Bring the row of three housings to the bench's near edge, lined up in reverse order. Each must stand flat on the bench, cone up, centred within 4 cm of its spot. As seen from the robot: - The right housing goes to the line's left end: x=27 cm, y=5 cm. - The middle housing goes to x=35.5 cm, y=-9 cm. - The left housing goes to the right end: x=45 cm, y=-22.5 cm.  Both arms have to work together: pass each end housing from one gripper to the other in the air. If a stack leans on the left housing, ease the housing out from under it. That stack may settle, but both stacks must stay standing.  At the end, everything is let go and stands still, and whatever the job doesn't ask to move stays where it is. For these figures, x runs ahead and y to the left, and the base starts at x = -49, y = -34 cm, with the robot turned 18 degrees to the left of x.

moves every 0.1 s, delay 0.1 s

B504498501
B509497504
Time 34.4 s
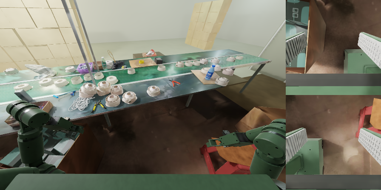C540 R606652314500596527600500499087e613638268 L392650335501596529600500498087e386634279 E500539

B514495506
B517494507
B518493508
B518493508
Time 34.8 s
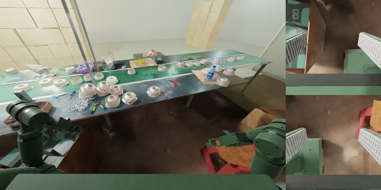C539 R606651314500596527600500499087e614637266 L392649334501596529600500498087e386633278 E500539

B518493509
B518493509
B518493509
B518493509
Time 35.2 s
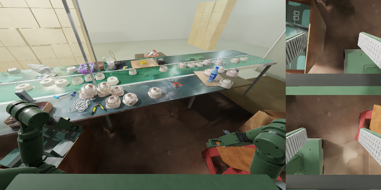C539 R605648313500596527600500500087e613634266 L391645332501596529600500498087e385629276 E500539

B518493509
B518493509
B518493509
B518493509
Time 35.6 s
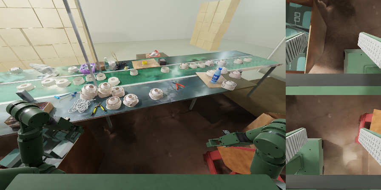C539 R608649316500596527600500501087e616636269 L393647334500596529600500499087e388631278 E500539

B518493509
B517493509
B517493509
B518492509
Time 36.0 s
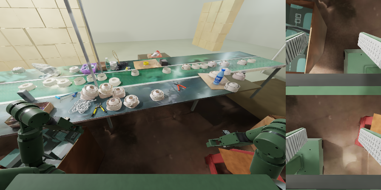C540 R602652313500596527600500500087e610638266 L388650332501596529600500498087e383634276 E500539

B518492509
B518492509
B518493509
B518493509
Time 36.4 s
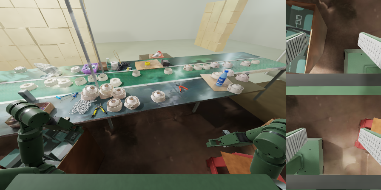C540 R607653313500596527600500501087e615639266 L393651331501596529600500499087e387635275 E500539

B518493509
B518493509
B518493508
B518493509
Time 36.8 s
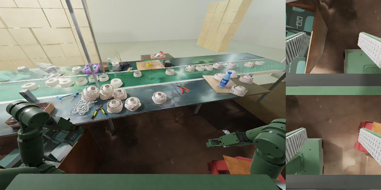C539 R607650318500596527600500501087e615636271 L393648335500596529600500499087e387632280 E500539

B518493509
B518493509
B517493509
B517493509
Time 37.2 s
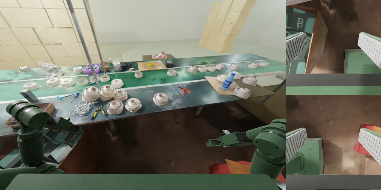C539 R607650314500596527600500500087e614636267 L393648334501596529600500498087e387632278 E500539

B517492509
B518492509
B518492509
B518493509
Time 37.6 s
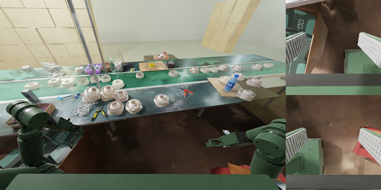C539 R605652313500596527600500499087e612638266 L391650334501596529600500497087e385634279 E500539

B518493508
B518493508
B518493509
B518493509
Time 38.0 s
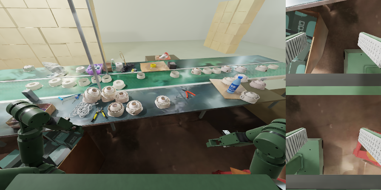C539 R604651317500596527600500500087e612637270 L390649336501596529600500498087e384633281 E500539

B518493509
B518493509
B517493509
B517492509
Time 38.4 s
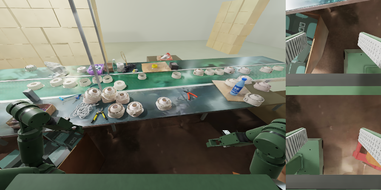C539 R606647311500596527600500500087e614633264 L392645331501596529600500498087e386629275 E500539

B517492509
B518492509
B518493509
B518493509
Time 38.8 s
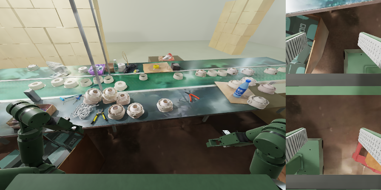C539 R605649319500596527600500501087e613635272 L391647336500596529600500499087e385630281 E500539

B518493509
B518493509
B518493509
B518493509
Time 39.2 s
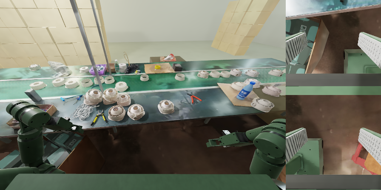C539 R608649314500596527600500500087e615635267 L394647333501596529600500498087e388630278 E500539

B517493509
B517492509
B517492509
B518492509
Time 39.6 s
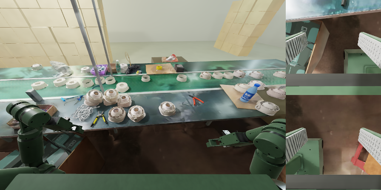C539 R609651315500596527600500500087e617637268 L395649334501596529600500498087e389632279 E500539

B518493508
B518493509
B518493509
B517493509
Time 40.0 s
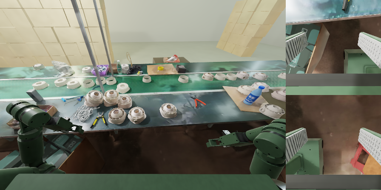C539 R606651317500596527600500501087e615638270 L392649334500596529600500499087e387633279 E500539

B517493509
B517493509
B518493509
B518492509
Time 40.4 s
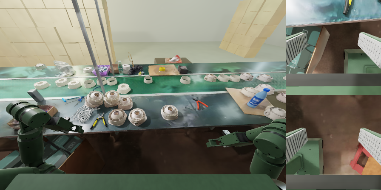C540 R611650316500596527600500500087e618636269 L397648336501596529600500498087e391632281 E500539

B518492508
B518492509
B517493509
B517493509
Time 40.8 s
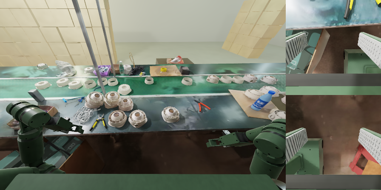C540 R605653316500596527600500500087e613639269 L391651336501596529600500498087e385634280 E500539

B517493509
B517493509
B518493509
B518493509
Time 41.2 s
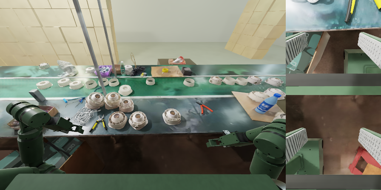C539 R608650314500596527600500500087e616636267 L394648334501596529600500498087e388632278 E500539

B518492509
B513494506
B508495504
hold
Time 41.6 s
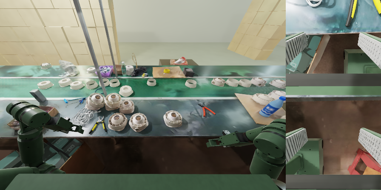C539 R605649314500596527600500499087e613635266 L392647335501596529600500497087e385631279 E500539

hold
hold
hold
hold
R495500503501500500460
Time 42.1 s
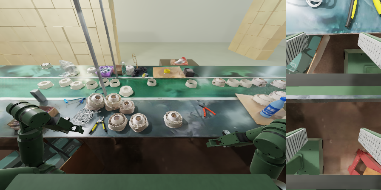C539 R605649313500596527600500499087e612635267 L392647335501596529600500497087e385631279 E500539

R490499505501500500460
R478498510502499500460
R467497516503498500460e496496509
R457496521504498500479e492495512
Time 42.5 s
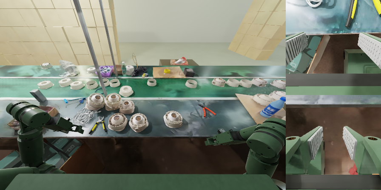C539 R598648317500596529600500500031e609635268 L392647335501596529600500497087e385631279 E500539

R451496525505497500493
R448496525505497500500
R447496526505497500500
R446497526505497501500
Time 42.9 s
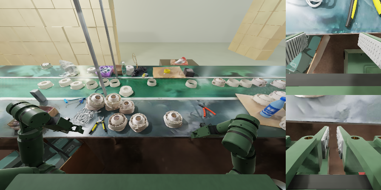C539 R577647328498593536600500503014e602632273 L392647335501596529600500497087e385631279 E500539

R446498526505498500500
R447499526505498500500
R448499525505497500500
R446499526505497500500
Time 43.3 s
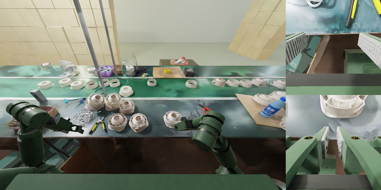C539 R553646340496590543600501507014e592629278 L392647335501596529600500497087e385631279 E500539

R448499525505498500500
R448500525505498500500
R447500526505497500500
R452500524505498500500
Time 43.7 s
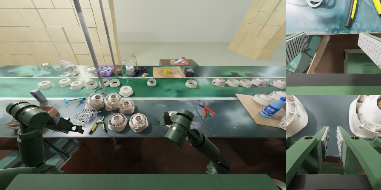C539 R530646352494586550599500511014e582624282 L392647335501596529600500497087e385631279 E500539

R457501521505498500500
R464502517504498500500
R473501513503499500500
R481501509
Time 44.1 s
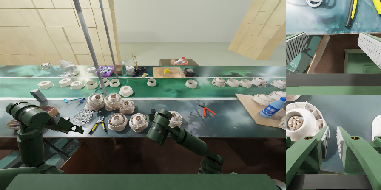C539 R512646360493583556599500514014e574619285 L392647335501596529600500497087e385631279 E500539

R489501505
R495500503
hold
hold
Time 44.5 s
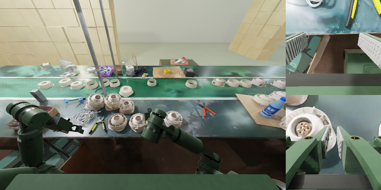C539 R508646363493582557599499514014e571617286 L392647335501596529600500497087e385631279 E500539

hold
R499502502
R499504504
R499505505
R499506506
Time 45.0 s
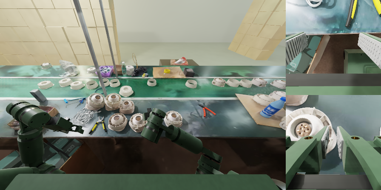C539 R508647364493582557599499514014e571616286 L392647335501596529600500497087e385631279 E500539

R499506506500499500500
R499506506
R499506506
R499506506e506498505
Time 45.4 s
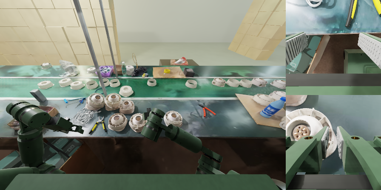C539 R507650366492582556599500515014e572616286 L392647335501596529600500497087e385631279 E500539

R499505504e507499504
R501505503
R500505501
R500505500
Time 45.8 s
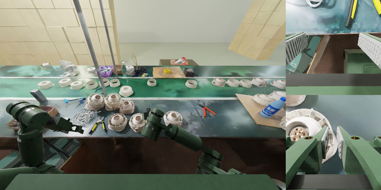C539 R507652368492582556599499515014e573616288 L392647335501596529600500497087e385631279 E500539

R500505499
R500505499
R500504500
R501504500
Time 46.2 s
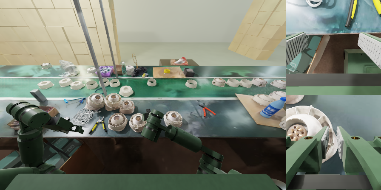C539 R506654368492582556599499515014e573617287 L392647335501596529600500497087e385631279 E500539

R499502500501500501486
R498500500501500501486
R499501499500500500493
hold
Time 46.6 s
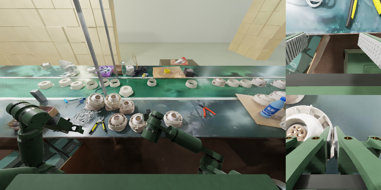C539 R506655368491582557599500515004e574617287 L392647335501596529600500497087e385631279 E500539

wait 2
R500495500
R500490500
R501477500
R502466499
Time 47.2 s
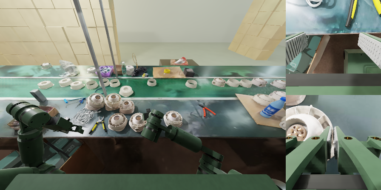C539 R507650368492582557599500515004e572615288 L392647335501596529600500497087e385631279 E500539

R508461496500504500497
R515459493500508500497
R524469489500512500497
R533481484500515500497
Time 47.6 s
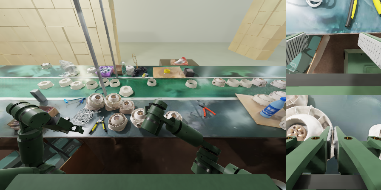C539 R514634364499582557600499503004e569611291 L392647335501596529600500497087e385631279 E500539

R537491481500516500497
R539498481500517500497
R537505481500517500497e508510496
R536509481500516500497e510511495
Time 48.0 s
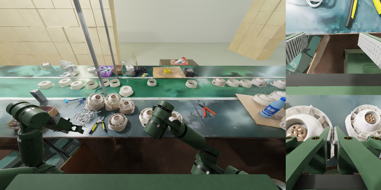C539 R529632357512582555598499480004e569613289 L392647335501596529600500497087e385631279 E500539

R528518487500512500497
R520528490500509500497
R511535494500504500497
R503538498
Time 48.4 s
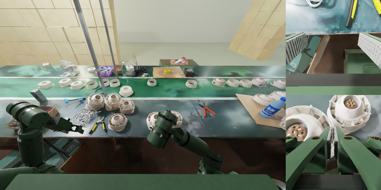C539 R539642351521582553593500464004e574619285 L392647335501596529600500497087e385631279 E500539

R502530499
R501521499
R501513500
R501508500
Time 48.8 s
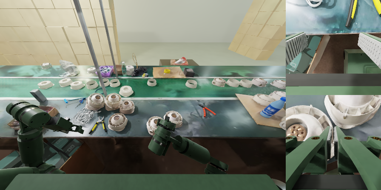C539 R540653351521582553593499464004e578624280 L392647335501596529600500497087e385631279 E500539

R501504500500501500514
R502501499500501500513
R501495499500500500512
R500491499
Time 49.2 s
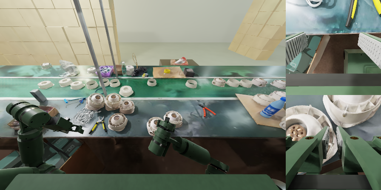C539 R540654351521582553593499463014e578624280 L392647335501596529600500497087e385631279 E500539

R500482498
R501475497500499500500
R510479503500495500500
R519485509501492500500
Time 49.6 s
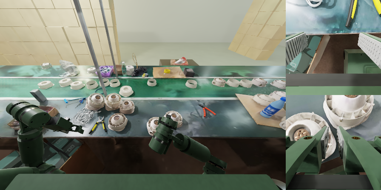C539 R541646350520582553594499465015e578623282 L392647335501596529600500497087e385631279 E500539

R531492515501490500500
R539497520500488500500
R544500522500487500500
R546501522500486500500
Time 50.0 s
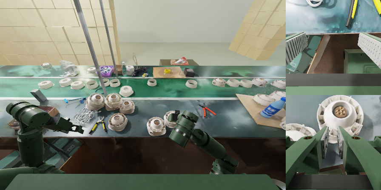C539 R557643358509582556599500485015e596624284 L392647335501596529600500497087e385631279 E500539

R541504519500488500500
R539505518500489500500
R531505514500491500500
R525505511500494500500
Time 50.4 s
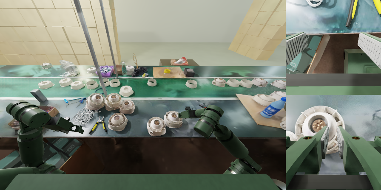C539 R571645365499582557600500501015e613625282 L392647335501596529600500497087e385631279 E500539

R516504507500496499500
R510502504500497499500
R505501502
hold
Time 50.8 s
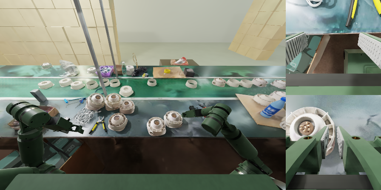C539 R577646367496582557600499508015e620625280 L392647335501596529600500497087e385631279 E500539

hold
hold
R500502502
R499504504
R500506506
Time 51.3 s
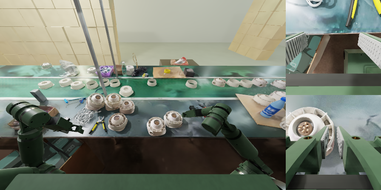C539 R577646368496582557600499508015e621625280 L392647335501596529600500497087e385631279 E500539

R500506507
R500506506
R500506506
R500506506
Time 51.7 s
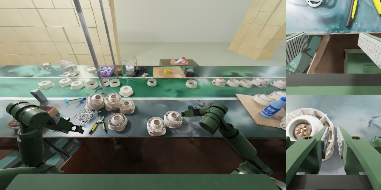C539 R577649371496582557600499508015e621625279 L392647335501596529600500497087e385631279 E500539

R500506507501500501500
R500506505
R501507502
R500506501
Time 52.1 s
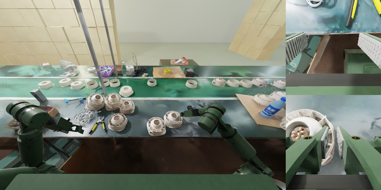C539 R577652373495582558600500508015e621626278 L392647335501596529600500497087e385631279 E500539

R500505500
R500504500
R501504500
R501504500
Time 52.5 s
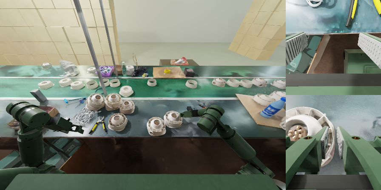C539 R577654373495582557600500508015e622626277 L392647335501596529600500497087e385631279 E500539

R500504500
R498502500500500500485
R497500500500500500485
R498500500500500500493
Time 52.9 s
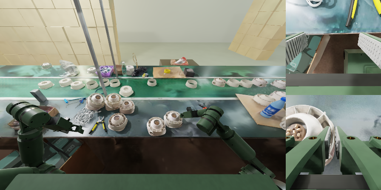C539 R577655373495582557600500508004e622627277 L392647335501596529600500497087e385631279 E500539

hold
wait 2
R500495500 L504497502500501500460
R500490500 L509493503501501500460
R500479501 L519484507503502499460
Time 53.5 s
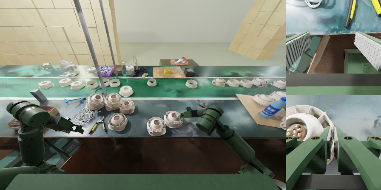C539 R577654373496582557600500508004e621626278 L393646335501596529600500496068e387630281 E500539

R500469500 L529477510503503499460
R494461500 L539473514504504499480
R488457500 L547471517505506499494
R476468499 L551476518506506499500
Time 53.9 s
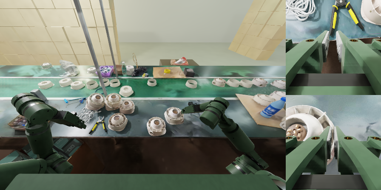C539 R575640373496582557600500508004e617621285 L407636340504594534600499491014e395625289 E500539

R464478497 L554480519506506499500
R453490494500499500497 L554488519505507499500
R444497493500498500497 L556493520506507499500
R442499492 L556497518506507499500
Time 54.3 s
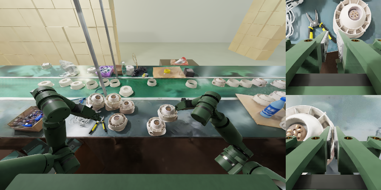C539 R558633371495582557600500508004e605616293 L431629348509591541598498481015e406620294 E500539

R442499492500498500497 L556498518506507499500
R442499492 L556497519506506499500
R442499492500498500497 L556495519505506499500
R449499493e460492497 L550494516505506499500
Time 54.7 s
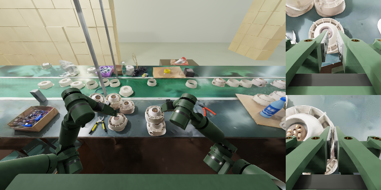C539 R533632368494582557599500510004e588613295 L456628356515586548596499471015e413618295 E500539

R453499494e461492494 L547493516505506499500
R463500495500499500497 L537495512504504499500
R471499495 L530495510503503499500
R482499497 L520497507
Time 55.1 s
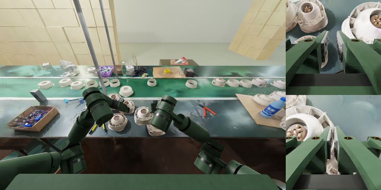C539 R515632366493582557599500512004e575609294 L474625362521582553593500464015e419615296 E500539

R489499498 L511498504501502500500
R495500499 L505499501
hold
hold
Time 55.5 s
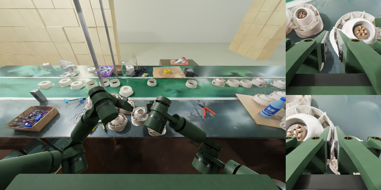C539 R511632365493582557599500512004e571608294 L479624364522582553592500462015e421613297 E500539

hold
L502503504
L503506508
L504510513
L506513516
L503513509
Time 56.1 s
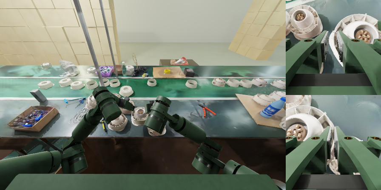C539 R511632365493582557599500512004e571608294 L481627368522582553592500462015e421614297 E500539

L500511502
L500509501
L500507500
L501504499500500500485e504505494
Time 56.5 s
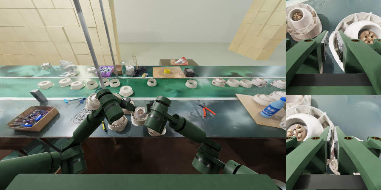C539 R511632365493582557599500512004e571608294 L481631370522582553592500462015e420615296 E500539

L503501499500500500485e506504495
L503501499500500500493
hold
hold
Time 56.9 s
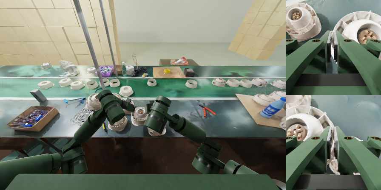C539 R511632365493582557599500512004e571608294 L482632370522582553592500462004e421616295 E500539

hold
R501500501500499499514
R502500501500499499513
R501495499500500500512
R500491498
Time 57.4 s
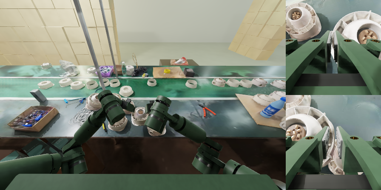C539 R511632365494582557599499512014e571607294 L482632370522582553592500462004e421616295 E500539

R501481498500499500500
R502473499500498500500
R506478510500493501500 L498500500500503500497
R511485520500489500500 L497500500500505500497
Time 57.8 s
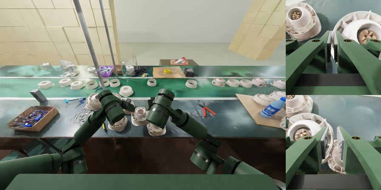C539 R512624365492582556599499516015e572604297 L482632369523582553592500461004e420616295 E500539

R518493530500486500500e522500509 L493500500500509500497
R520499536501483500500e527503508 L491500499500514500497
R520503534500484500500 L489505500500516499497
R520504533500484500500 L488509500500517499497
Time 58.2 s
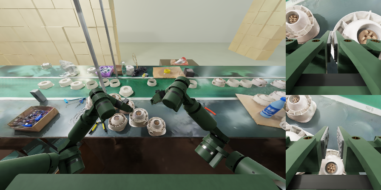C539 R520621380477582552591499542015e583603302 L479633369534581547582500442004e413618295 E500539

R517505527500487500500 L490522499500512500497e480512492
R515506522500491500500 L493533500500507500497e485516486
R509504514500494500500e522490508 L496536499499504500497
R506502507500497500500e520489507 L498535499
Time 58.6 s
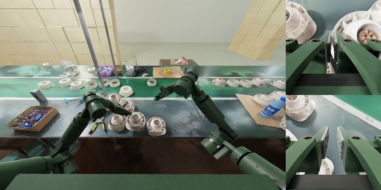C539 R525623388469582548583499555015e591601305 L476643369540581543574499432004e405623292 E500539

R504501504 L499527499
L499520499
L500513500
Re510493504 L500508499
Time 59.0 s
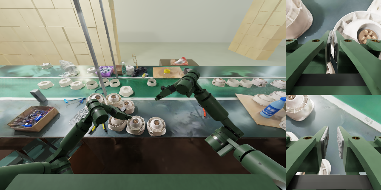C539 R527624390468582548582499557015e596598306 L476653369540581542573499432004e402627287 E500539

Re512492504 L499503500500500500514
R502500501 L498501501500500500513
L498496500500500501512
L499490499
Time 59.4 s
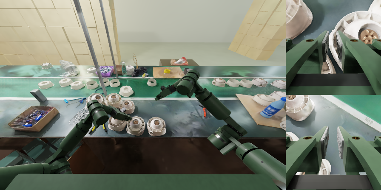C539 R526624390468582548582499557015e599597307 L475654369540582542573499432014e402627287 E500539

L498479501
Re506495502 L497471502500499499500
Re507494503 L499477514501495499500
L500487526501493500500
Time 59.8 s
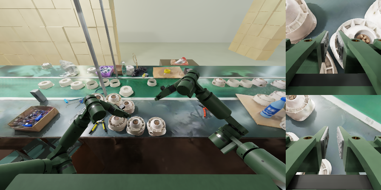C539 R526624390468582548582499557015e600596307 L474646370539582543575499433016e404624291 E500539

L501495537500491500500
L502500545500489500500
L501503539500491500500
L501505530500493500500
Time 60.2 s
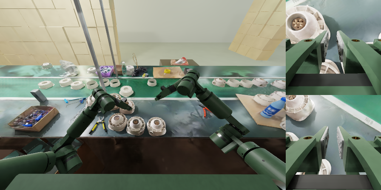C539 R527624390468582548582499557015e601595308 L475644386533582548583499444016e409617297 E500539

L501505519500495500500
L500503511
Re504496502 L500501505
Re504496502
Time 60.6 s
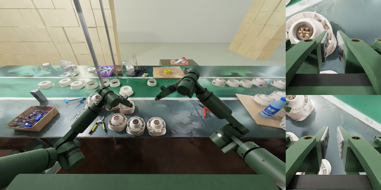C539 R526624390468582548582499557015e601595308 L475646394530582550586499449016e411614299 E500539

hold
hold
hold
L501502502
L502505504500499500500
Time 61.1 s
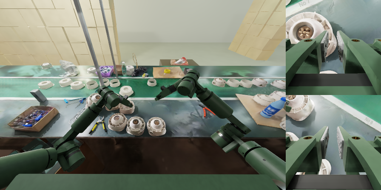C539 R527624390468582548582499557015e602594308 L475646394530582550586499449016e411614299 E500539

L503506505
L504506505
L504506506
L503506506
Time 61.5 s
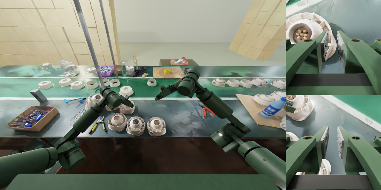C539 R527624390468582548582499557015e602594308 L477649397529582550587499450016e413613300 E500539

L503505505500499501500
L504506505
L503506504
L501506503
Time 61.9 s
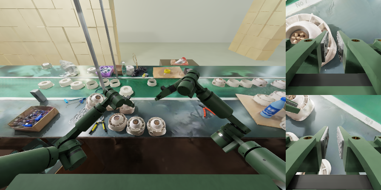C539 R527624390468582548582499557015e602594308 L478651399528582550587500451016e414612300 E500539

L501505501
L500505500
L500505500
L500505500
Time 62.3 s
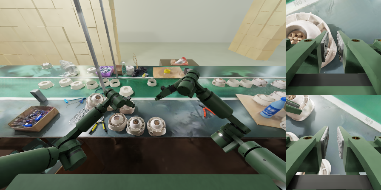C539 R527624390468582548582499557015e602594308 L479653399528582550587500451016e414612300 E500539

L500504500
L499504500
L498503501500499500485
L497501501500499500485
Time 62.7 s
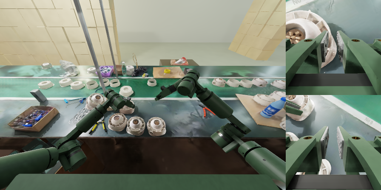C539 R527624390468582548582499557015e602594308 L478655399528582550587500451012e414613299 E500539

L498500500500500500493
hold
hold
hold
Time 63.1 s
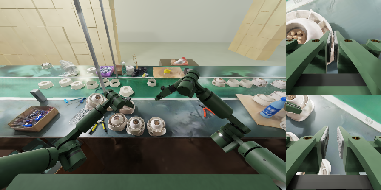C539 R527624390468582548582499557015e602594308 L478655399528582550587500451004e414613299 E500539

L501500500
L501499500
L501499500
L502499500
L503499500
L503500500
L502500500
L502500499
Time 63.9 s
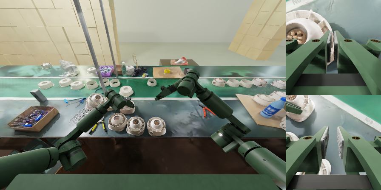C539 R527624390468582548582499557015e602594308 L479655399528582550587500451004e414613299 E500539

hold
L502500500
L502500500
L502500499
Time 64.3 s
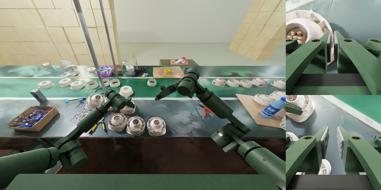C539 R527624390468582548582499557015e602594308 L480655399528582550587500451004e415613299 E500539

L503500499
L503500500
hold
L501499500
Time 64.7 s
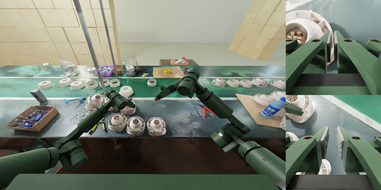C539 R527624390468582548582499557015e602594308 L481655399528582550587500451004e415612299 E500539

L502499499
L503500499
L503500500
L502500500
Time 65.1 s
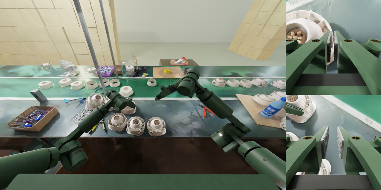C539 R527624390468582548582499557015e602594308 L481654399528582550587500451004e416612299 E500539

hold
L501500500
L502500500
L503500499
L503500499
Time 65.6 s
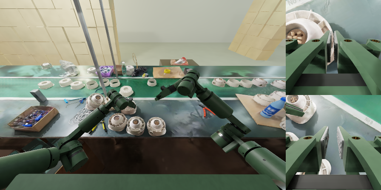C539 R527624390468582548582499557015e602594308 L482655398528582550587500451004e416612299 E500539

L502500500
hold
L502500500
L502500499
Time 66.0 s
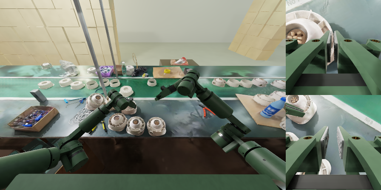C539 R527624390468582548582499557015e602594308 L483655398528582550587500451004e417612299 E500539

L502500499
L503500499
hold
hold
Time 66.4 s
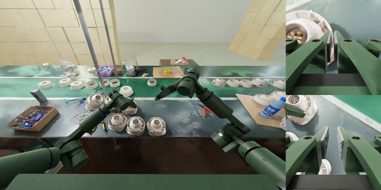C539 R527624390468582548582499557015e602594308 L484654398528582550587500451004e417612299 E500539

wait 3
L505499499
L510499498
L517495496
L522492495
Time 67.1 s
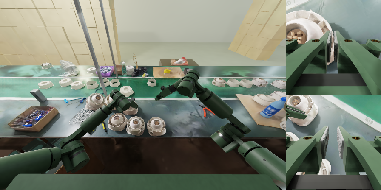C539 R526624390468582548582499557015e602594308 L487654397528582550587500451004e419611299 E500539

L522479495500504500497
L520468495500507500497
L520460495500509499497
L521456492500512499497
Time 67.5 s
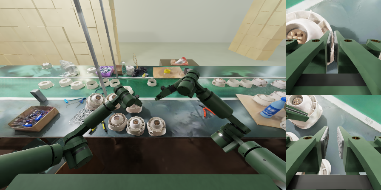C539 R527624390468582548582499557015e602594308 L496644394532582548584500445004e424605302 E500539

L518467487501517500497
L515482483501520500497
L512492480500522500497
L511497478500524500497e485495508
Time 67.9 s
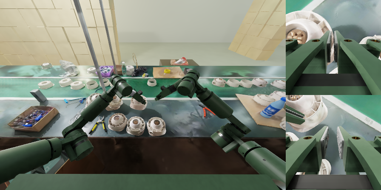C539 R527624390468582548582499557015e602594308 L505632386545582535562500421004e423598306 E500539

L510499477500524500497e486493508
L509500477500524500497
L509500479500522499497
L508499481500520500497
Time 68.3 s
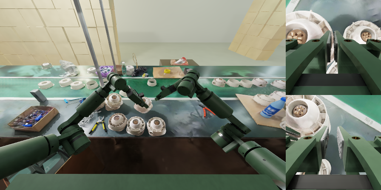C539 R527624390468582548582499557015e602594308 L509632377555582519533499406004e419595309 E500539

L506499485500516500497
L505498489500512500497
L504499493500508500497
L503499496500505500497
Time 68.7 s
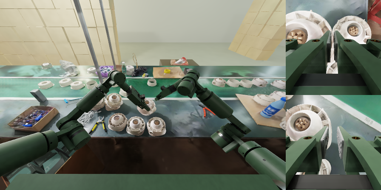C539 R527624390468582548582499557015e602594308 L511632371557582506512499401004e420590311 E500539

L501500498
hold
hold
hold
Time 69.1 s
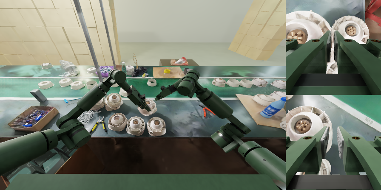C539 R527624390468582548582499557015e602594308 L511632370557582504508499400004e420589311 E500539

R497504504
R494507507
R490512510
R487515513499499500500
R491514509
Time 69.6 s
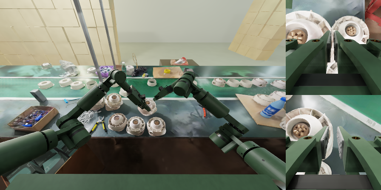C539 R523628394468582547582499557015e599594308 L511632370557582504508499400004e420589311 E500539

R497511503
R499510501
R500509500
R499505499500500500485
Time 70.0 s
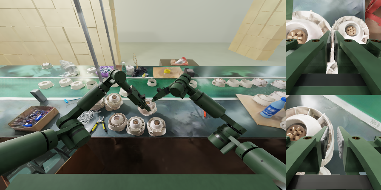C539 R521632395467582547582500557015e597595308 L511632370557582504508499400004e420589311 E500539

R497501498500500500485
R498500498500500500493e503497502
Re504497502
hold
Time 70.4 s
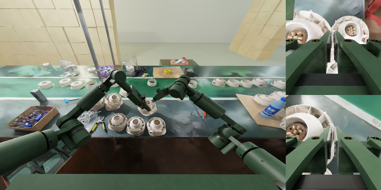C539 R521633395467582547582500557004e598595308 L511632370557582504508499400004e420589311 E500539

hold
hold
L500500499500500500514
L500500498500500500513
L499495498500500500512
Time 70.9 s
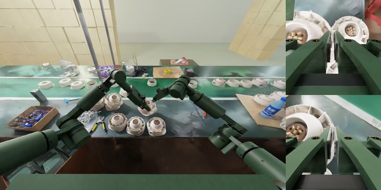C539 R521633395468582547582500557004e598595308 L512632370557582504508499400009e420589311 E500539

L498491499
L494481498500500499540
L489472496500500499540
R505500498 L478479486500499500540
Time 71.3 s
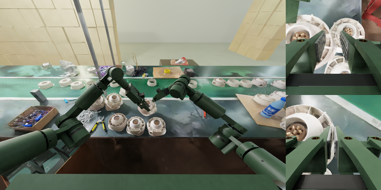C539 R521633395468582547582500557004e599595308 L510626368558581504508499400036e418589311 E500539

R510500496 L468487476500499500539
R522500490 L463493471500500500527
R533500486 L460494468500500500515
R544501482 L467496474e486523490
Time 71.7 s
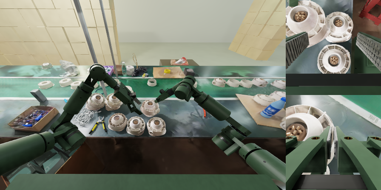C539 R530632391468582547582499558004e607598305 L493619356558582504508499400085e410597310 E500539

R553500478 L473498479e491518491
R555501477e550511481 L484498486
R557501476e552508478 L490499492
R558501477 L495500496
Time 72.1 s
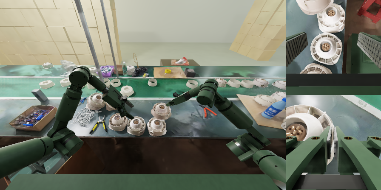C539 R550632381467582547582500558004e624603299 L485618350558582504508499400085e406603307 E500539

R556500477
R552503478
R550506479e546498466
R537519485e543493467
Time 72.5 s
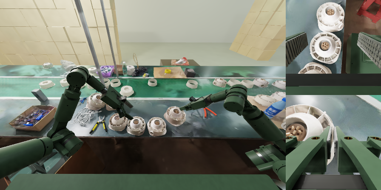C539 R573633371467582547582500558004e642606286 L484618349558582504508499400085e405604307 E500539

R528530489
R515537493
R507540498
R503532499
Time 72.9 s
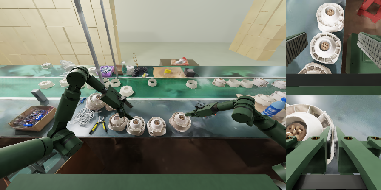C539 R582645367467582547582500558004e655604275 L484618349558582504508499400085e405604307 E500539

R502523498
R500514499
R500509499e509488499
R501504501500500500514e512482501
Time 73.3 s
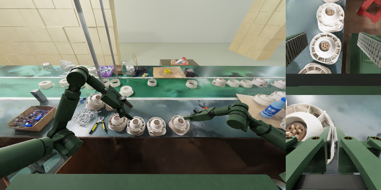C539 R582654367467582547582500558004e657604271 L484618349558582504508499400085e405604307 E500539

R505500502500501499513
R502495500500501500512
R501492499
R503483497e509483501
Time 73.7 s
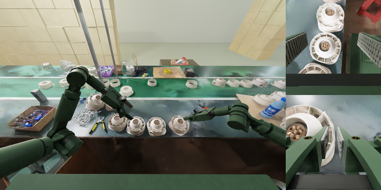C539 R583653367468582547582500557015e660599272 L484618349558582504508499400085e405604307 E500539

R504475494e511479501
R511470484501500500540
R515469473501500500540
R517473468500500500540
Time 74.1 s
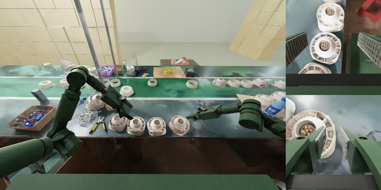C539 R585643361467582547582500557035e665593269 L484618349558582504508499400085e405604307 E500539

R517477469500500500540
R515482474500500499529
R511486479500500500517
R507491486500500500505
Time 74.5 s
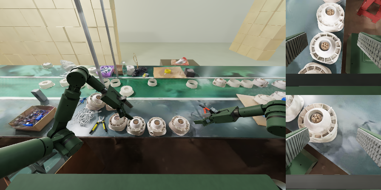C539 R592634349468582547582500557083e671588260 L484618349558582504508499400085e405604307 E500539

R505495492
R502497497
hold
hold
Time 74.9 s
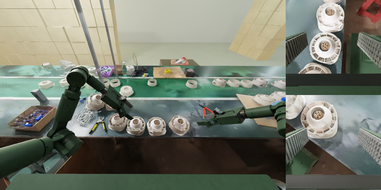C539 R593631346468582547582500557085e673586257 L484618349558582504508499400085e405604307 E500539

hold
hold
hold
hold
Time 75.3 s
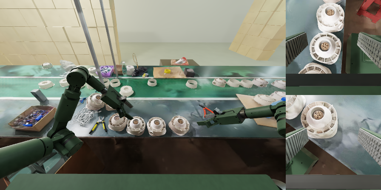C539 R593631346468582547582500557085e673586257 L484618349558582504508499400085e405604307 E500539

hold
hold
hold
hold
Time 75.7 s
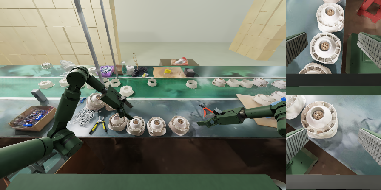C539 R593631346468582547582500557085e673586257 L484618349558582504508499400085e405604307 E500539

hold
hold
hold
hold
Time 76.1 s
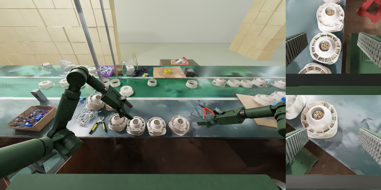C539 R593631346468582547582500557085e673586257 L484618349558582504508499400085e405604307 E500539

done
